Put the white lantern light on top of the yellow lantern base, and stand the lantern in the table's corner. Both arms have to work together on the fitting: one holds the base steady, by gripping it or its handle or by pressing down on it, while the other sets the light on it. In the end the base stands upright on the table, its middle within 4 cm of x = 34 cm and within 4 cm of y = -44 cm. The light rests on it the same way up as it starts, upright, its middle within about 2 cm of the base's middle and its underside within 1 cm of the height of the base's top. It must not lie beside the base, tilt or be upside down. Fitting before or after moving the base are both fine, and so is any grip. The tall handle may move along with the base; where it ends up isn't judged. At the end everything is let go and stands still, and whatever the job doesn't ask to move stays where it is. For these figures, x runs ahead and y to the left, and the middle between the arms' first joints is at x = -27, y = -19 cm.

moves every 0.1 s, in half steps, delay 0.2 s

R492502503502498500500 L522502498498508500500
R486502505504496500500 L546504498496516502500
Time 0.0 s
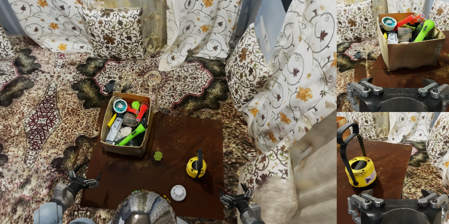C561 R574792318481559578598505520104e555749174 L414789335528557577594501465104e412754190

R480506506504496502500e525472486 L566506497494524502500e433474509
R478508504504496502500e535464483 L576506494494528502500e421472514
R476510500502494502500 L567508491494526504500
R478508502504496502500 L567508491494524502500
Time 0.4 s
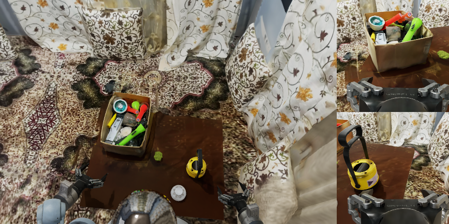C561 R571791319480557580597504522104e556747173 L423790335536559572589501454104e406753191

R478506506506496502500e521480492 L573506490494526502500
R478508504504496502500e527474492 L570504492496524502500e435488537
R476512500502494500500 L567502491496524504500e431484542
R476508504504494500500 L571508486494528504500
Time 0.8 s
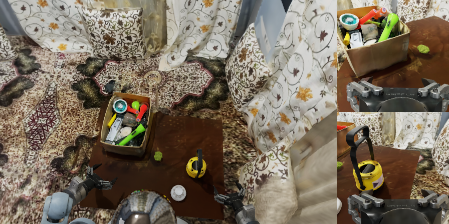C561 R567793320476553581597504526104e560744171 L439792333548563561578501438104e393750198

R480506504504496502500 L567504489496526504500
R480506506506496502500e516490499 L567504487496524504500
R478506506506496502500e518490501 L573504482496526504500e441492567
R478510502504494502500 L567502485496526504500e440488571
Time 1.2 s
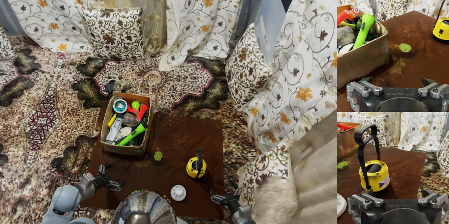C561 R562793322473550583596503529104e562742171 L452794330555567550566501425104e380748209

R478508504504496500500 L565506483496526506500
R478508506504496500500 L571504482498526504500
R478504506506496502500 L564508477496524506500
R480506506506494502500e512500503 L564506477496524506500e431438634
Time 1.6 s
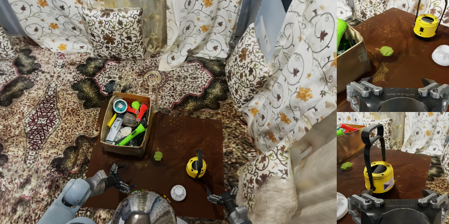C561 R558795322471548583595503532104e564742171 L464794327560570539554500416104e369745223

R478506506504494502500e516500505 L566508475499528508500
R478506506504496502500 L562506477498526506500
R478504506506496502500 L560506477498526506500
R478506506506496500500 L562508477501526508500
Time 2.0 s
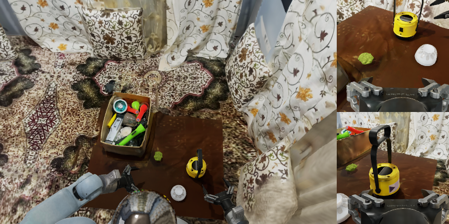C561 R553795324467544584593503535104e565742172 L479796321564573525537500407104e357734252

R481506508504496500500 L561506479501524508500
R481504508504496502500 L558506477501524508500e521464637
R482504505506496502500 L554506478500524506500
R484506503e512500505 L545504482502520506500
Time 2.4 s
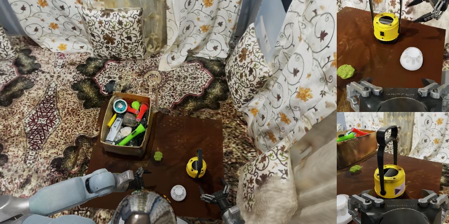C561 R549796325465540584592502538104e565744173 L491797316564576513521499402104e358728277

R488506503502498500500e512500505 L533504489502514506500e529474582
R488502503 L525502490500512504500
R492502503502498500500 L522502494500510502500
R494502502 L518502495500508502500
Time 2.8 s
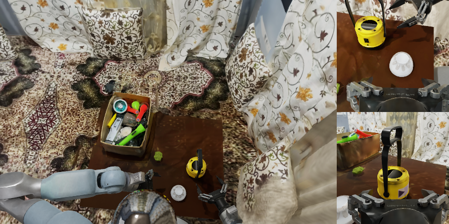C561 R547797325463539585592501540104e567744174 L499798312562578506510500400104e363724294

R494502500 L513502493500506502500
R494502500502498500500 L512502495
R496500502 L512502495500504502500e515478531
R496502502 L510502495e517474535
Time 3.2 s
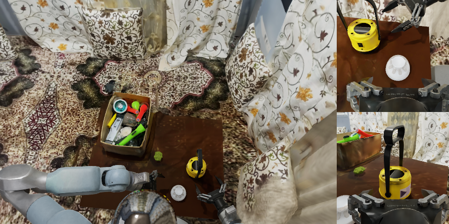C561 R546797326462538585591501540104e567745174 L502798311562578504506500400104e367722301

R496500500 L510500499502506502500
R496500500 L508502497
L504500500
Le505484510
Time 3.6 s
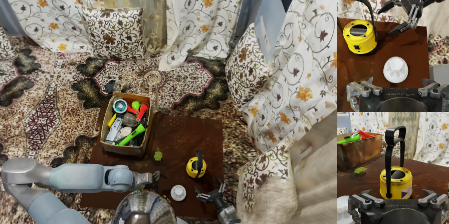C561 R545797326462537585591501541104e567745174 L504798310561579502503500400104e369719305

Le503484510
hold
hold
hold
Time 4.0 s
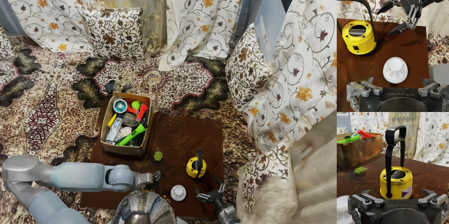C561 R545797326462537585591501541104e566745174 L504798310561579502503500400104e370718307

hold
hold
hold
hold
hold
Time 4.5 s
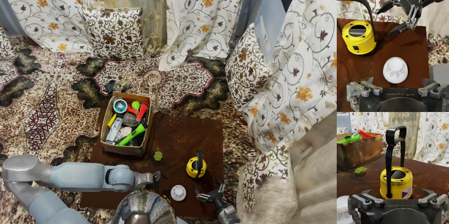C561 R545797326462537585591500541104e567746175 L504798310561579502502500400104e371719307

R493508517 L512516501
R487514535 L524530502
R480520552 L536548499
R477526560 L542556501e554516552
R478524552 L536552499e552504550
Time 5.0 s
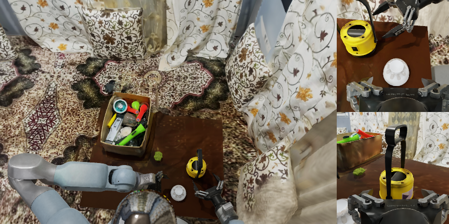C561 R542799332462537585591500541104e567751179 L509803311561579502503501400104e375721311

R483520541 L522542502
R485520535 L520538502
R490516525 L516526499e530494528
R495512514 L510516499e526480528
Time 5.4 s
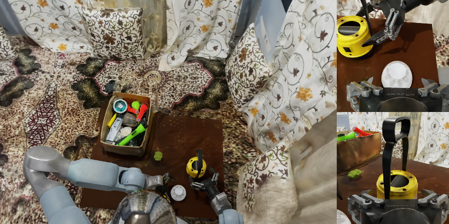C561 R538803342462537585591500541104e568759186 L515812311561579502502501400104e383723318

R498508504500500500460 L502506504502500502460
R500506500500500500460 L498504502500500500460
R502504500500500502460 L498502498500500500460
R502504500500498502460 L498502500500500500460
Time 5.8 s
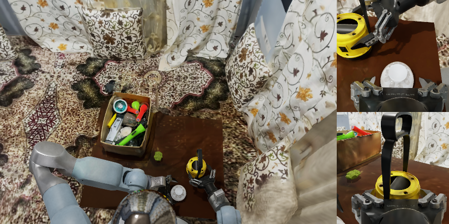C561 R537804343462537585591500541092e568762189 L517814310561579502503500400075e387722322

R502504498500500500460 L498502500500500500460
R502504498498500500460 L498502500500500500460
R502504498 L498502500500500500460
R500492498 L498484500
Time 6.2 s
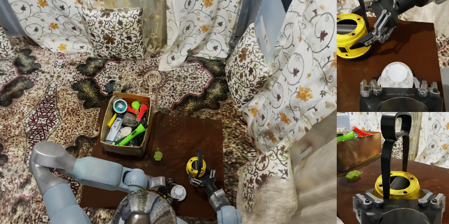C561 R537804344461536585591500541092e568762189 L517814311562579502503500400070e387722322

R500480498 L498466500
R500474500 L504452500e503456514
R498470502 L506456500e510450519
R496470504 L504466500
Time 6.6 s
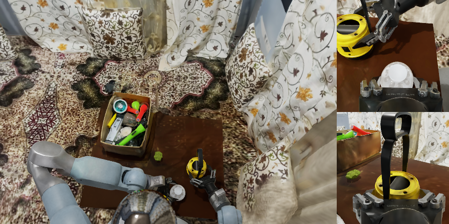C561 R538803343462539584591502541092e568762189 L516809310561579502504499400070e386719322

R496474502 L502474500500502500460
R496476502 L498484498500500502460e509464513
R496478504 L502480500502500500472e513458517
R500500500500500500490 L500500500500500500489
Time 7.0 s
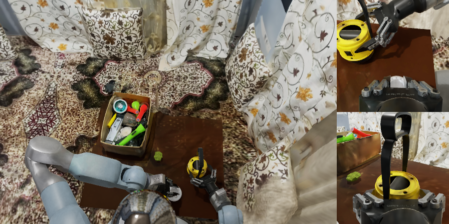C561 R538801343462538584591501541092e568761189 L516804311561579502504500400012e387713324

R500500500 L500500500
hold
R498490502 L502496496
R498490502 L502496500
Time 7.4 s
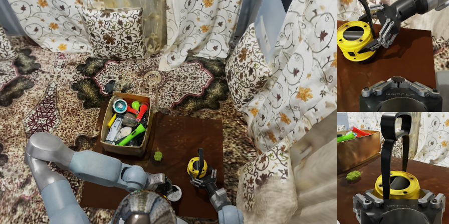C561 R538802342462539584591502541092e569761189 L516804311561579502504500400000e388709325

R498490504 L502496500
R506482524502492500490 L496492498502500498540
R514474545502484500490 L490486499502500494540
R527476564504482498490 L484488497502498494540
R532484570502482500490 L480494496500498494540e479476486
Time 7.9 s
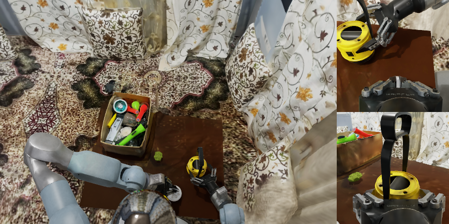C561 R539799346457539581589502546092e573763194 L515803311562578503504500400027e386708324

R534488571502484500490 L479494494500498494540e479474486
R534490571502486500490 L476498496502498494540
R530494570500486500490 L477498494502498494538
R532496572500486500490 L475500494500498496525
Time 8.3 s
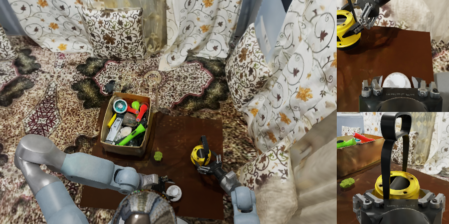C561 R544796359447537576582501557092e585767211 L511802311566575505506501400079e381705320

R534498573502486500490 L477500492500500496513
R534500573502488500490 L478500496500500494500
R532502572500488500490 L478500496
R532502572500488500490 L478502496500498496500
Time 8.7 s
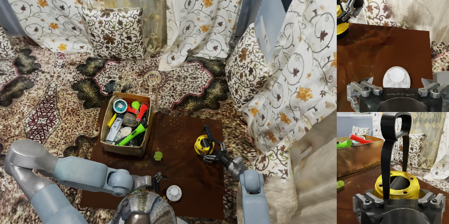C561 R549795373439537570575501566092e593768229 L506802310568573505506501400103e375704315

R534504573502488500490 L480500496500498494500
R532508570502488500490 L479502494
R524508546500494500490 L486502495500498498500
R521510536500494500490 L490500497e484506479
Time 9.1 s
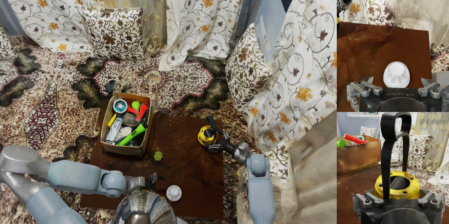C561 R554796386432537564568500573092e596768246 L501802310570571506508501400103e370704310

R515512531500490500490 L490500497500500496500
R517510537500494502490 L492500497
R514508529500496502490 L492502499500498498500
R510512519500494500490 L494500496
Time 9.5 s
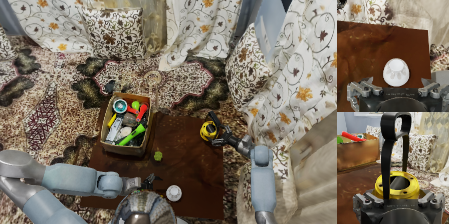C561 R557798392429536560564500576092e597766256 L499802309571570506508501400103e367704306

R507510517 L496500496
R505508516500496502490 L498500496500500498500
R503506510 L498500498
R505504510500498500490 L496500496
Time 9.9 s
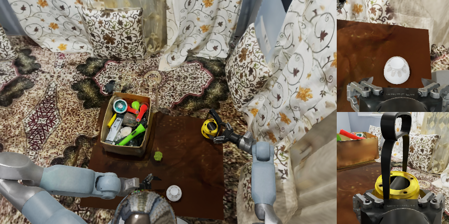C561 R558801395426536557561500579092e597765262 L498802309572569507509501400103e366704304

R503506508500496500490
R502508506 L498500498500500498500
R502508506500498500490 L498498498
R500504504
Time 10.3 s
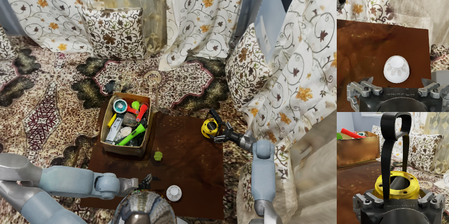C561 R559802396425536556560500580092e596765265 L498802309572569507509501400103e365704303

R500496504
R500496502
hold
hold
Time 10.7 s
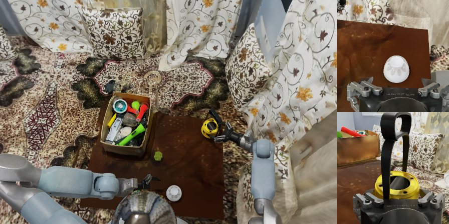C561 R559803397425537555559500581092e596765267 L497803309572569507509501400103e365704303

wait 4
R500500500 L514514501
R500502500 L526528502
R502504500 L538540503498500498500
R502504500 L539540505
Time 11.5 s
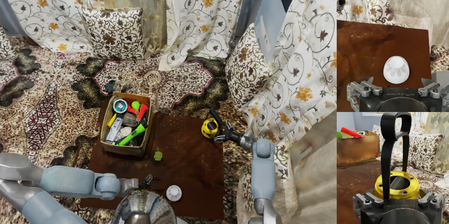C561 R559803397425536555559500581092e596765267 L500805309573568507509501400103e368706306

L533536505
R500502500 L526528504
L518520503e515528511
R500504500 L516516501e510526505
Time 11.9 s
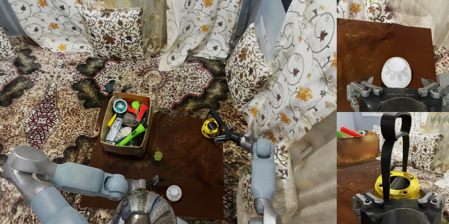C561 R559803397425536555559500581092e596765267 L506812310573568507509500400103e374712313

R500504500498498500490 L514514501
R500504500 L512512501
R500504502 L510512503
R500506500 L510510503
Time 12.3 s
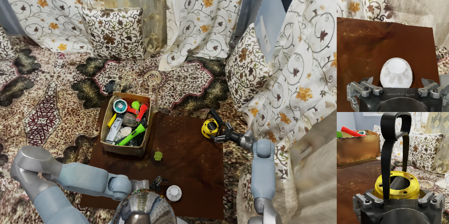C561 R559803397424536554559500581092e596765267 L509814310573568507509500400103e377716315

R500506498 L510508501
L510508501
L510508501
L506506502500498500460
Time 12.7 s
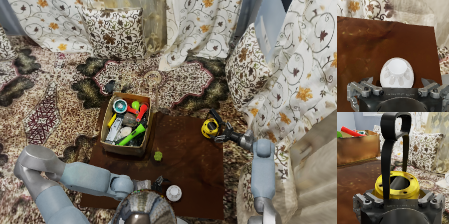C561 R559804397424536554559501581092e596765268 L511816310573568507509500400103e379718316

L502502502500498500460
L502500500500500500460
L502500500500500500460
L502500500500500500460
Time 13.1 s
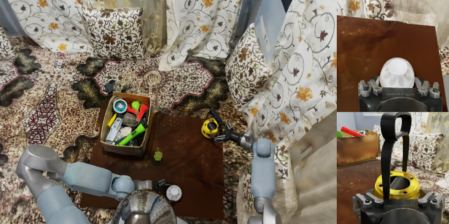C561 R559804397424536554559501581092e596765268 L511817310573568507509500400074e380718317

L502500500500500500460
L502500500500500500460
hold
hold
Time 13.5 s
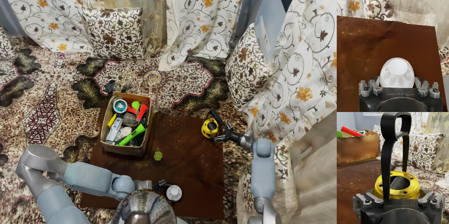C561 R559804397424536554559501581092e596765268 L512817310573568507509500400074e380718317

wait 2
L503486508500494500490
L505470516500490500490
L515460533500488500490
L522458552500486500490
L527456562502486498490e502502502
L518468543502492498490e500506498
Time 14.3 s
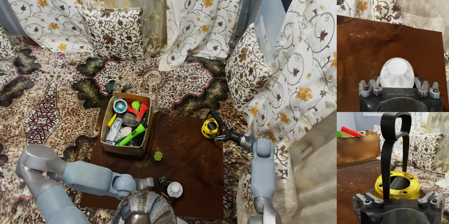C561 R559804397424536554559501581092e596765268 L513812315571569512517499402074e380718317

L518480545502492498490
L519484557500490500490
L526478570502488500490
L518482553502492500490
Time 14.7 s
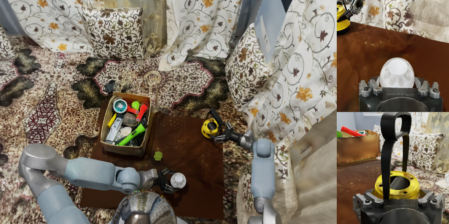C561 R559804397424536554559501581092e596765268 L518806326571568518525499403074e381718319

L520484551502494500490e513510507
L523486560500492500490e517512509
L528482570500490498490
L518490549502494500490
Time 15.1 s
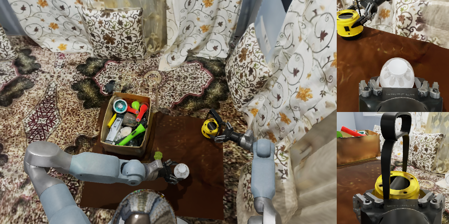C561 R559804397424536554558501581092e596765268 L522803338569568523531500405074e385719321

L518488549502494500490
L521488561500492500490
L526482576502492500490
L516488553502494500490
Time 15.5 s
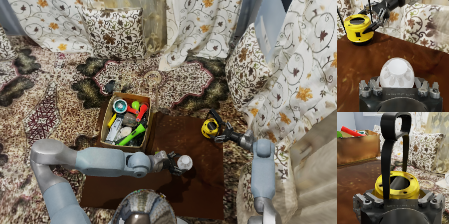C561 R559804397424536554558500581092e596765268 L526801348568568526536499407074e389720324

L518488553502494500490
L523488560500492500490
L528480574502490500490
L516486553502494500490
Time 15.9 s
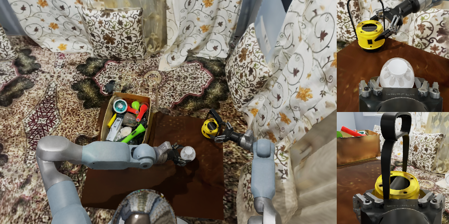C561 R559804397424536554558500581092e596765268 L531799359567569529541499409074e394719327

L516486551502494500490
L518488555500492500490
L522482554502492500490
L514486547502494500490
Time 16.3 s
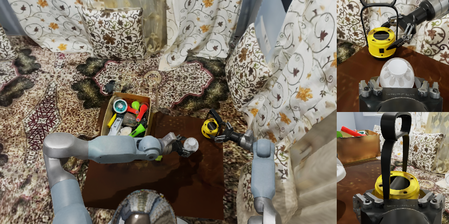C561 R559804397424536554558500581092e596765268 L534797368565569532544499410074e399719330

L511490537e521478514
L508492529500496500490e519476512
L506492526
L506492520502496500490
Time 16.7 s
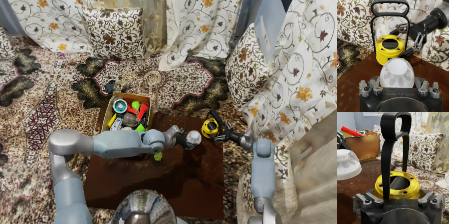C561 R559804397424536554558500581092e596765268 L537795377564568535548499412074e404717333

L505494516
L507494511e511482507
L505494514e511478509
L503492516500498500490
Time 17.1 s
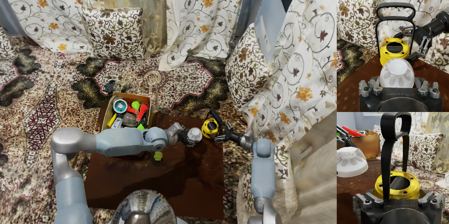C561 R559804397424536554558500581092e596765268 L539794380563568536550500413074e406716334

L503494514
L503496508
L500496504
L502496502
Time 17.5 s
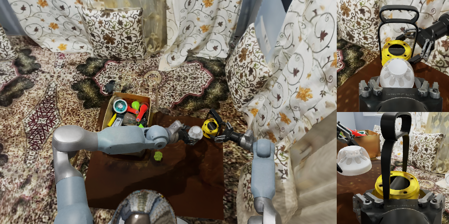C561 R559804397424536554558500581092e596765268 L539794382563568537551499414074e408714335

L502496502
hold
hold
hold
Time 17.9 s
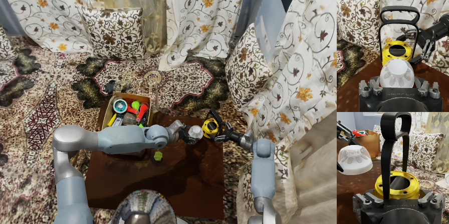C561 R559804397424536554558500581092e596765268 L539793382563568537551500414074e410714336

hold
L525500512
L552500526500498500490
L567500535
L559506539
L549508538
L528506524
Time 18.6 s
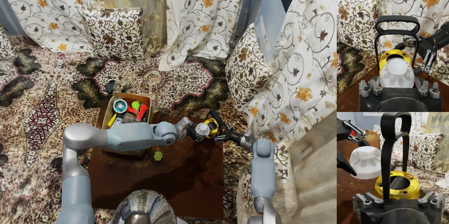C561 R559804397424536554558500581092e596765268 L551793388563568537551500414074e419715338

L524504518
L526506518
L529502516
L519504514
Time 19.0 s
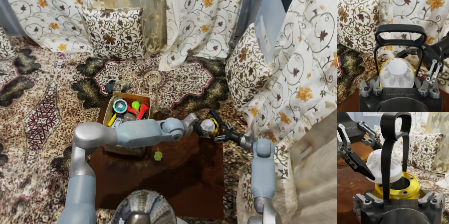C561 R559804397424536554558500581092e596765268 L558793392563568537551500414074e426715339

L515506511
L513508509e520494502
L511508507e518492503
L507504507
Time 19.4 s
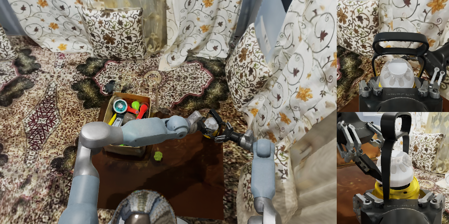C561 R559804397424536554558500581092e596765268 L562794394563568537551499414074e431715340

L502506506
L502512502
L500516500
L500514498
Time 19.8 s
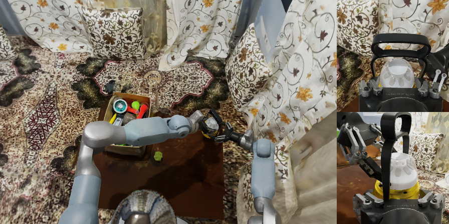C561 R559804397424536554558500581092e596765268 L563794395563568538552500414074e433715340

L500508498
hold
hold
hold
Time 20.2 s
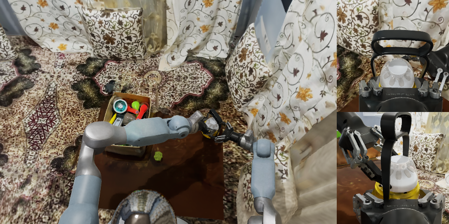C561 R559804397424536554558500581092e596765268 L563796395563568537552500414074e434715340

hold
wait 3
L500500500500500500514
L500500500500500500509
L500500500500500500508
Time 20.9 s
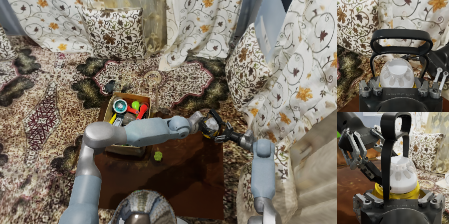C561 R559804397424536554558500581092e596765268 L563796395563568537552500414074e434716340

hold
hold
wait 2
R500500500500500500514 L494494496
R500500500500500500513 L487486493
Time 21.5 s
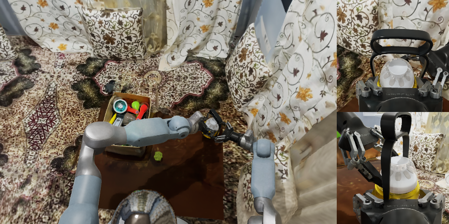C561 R559804397424536554558500581092e596765268 L563796395563568537552500414082e433715340

R508492495500500500511 L473472486
R515478493500502502505 L464460481
R533458481 L454448472
R542444471 L447438466
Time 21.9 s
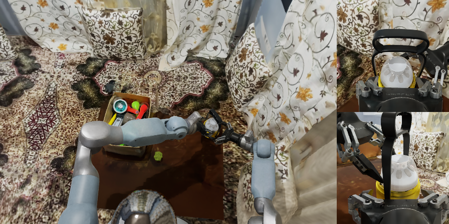C561 R561804396425537554559502581103e597764266 L558792393563568538552500414082e427713339

R555432465 L443432463
R557428461 L442430459
R534454477 L466454473
R509480493 L491480489e488478497
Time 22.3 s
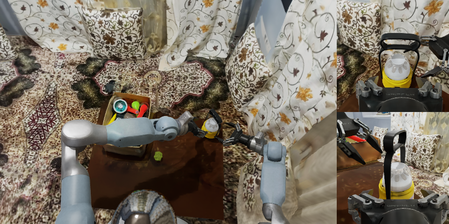C561 R569794389425537554559502581103e602761261 L548782387562568538552499415082e416708338

R492494501 L500496496e502486502
R496494502
R496492502
R498492502
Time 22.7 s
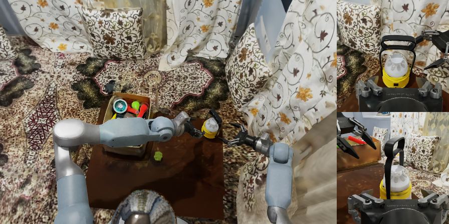C561 R572791387425537555559502581103e604759258 L545778385563568538552500414082e412704337

R498494502
R500496502
R500496502
R500496502
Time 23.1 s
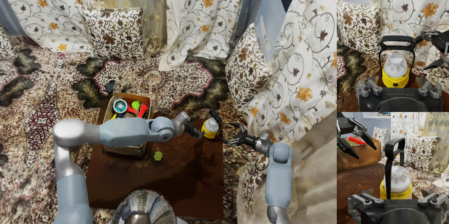C561 R572791387425537555559502581103e604759258 L545778384563568537551500414082e412704337

hold
hold
hold
hold
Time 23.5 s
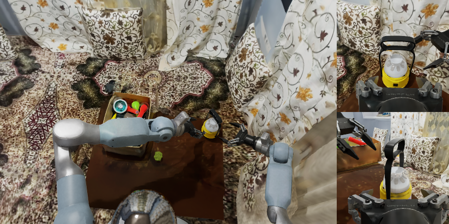C561 R572790387425536555559501581103e604759259 L545778384563568537551500414082e412704337

hold
hold
hold
hold
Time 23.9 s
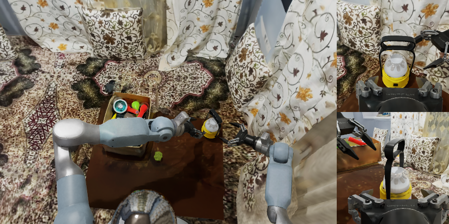C561 R572790387425536555559501581103e604759259 L545778384563568537552500414082e412704337

hold
hold
hold
hold
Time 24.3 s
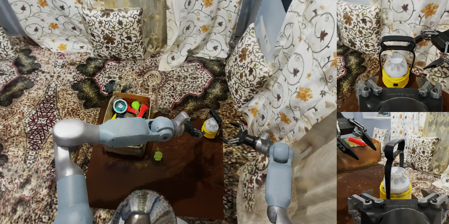C561 R572790387425536555559501581103e604759259 L545778384563568537552500414082e412704337

hold
hold
hold
hold
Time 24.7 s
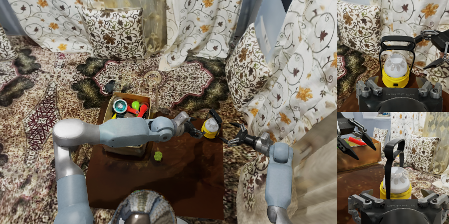C561 R572790387425536555559501581103e604759259 L545778384563568537552500414082e412704337

done
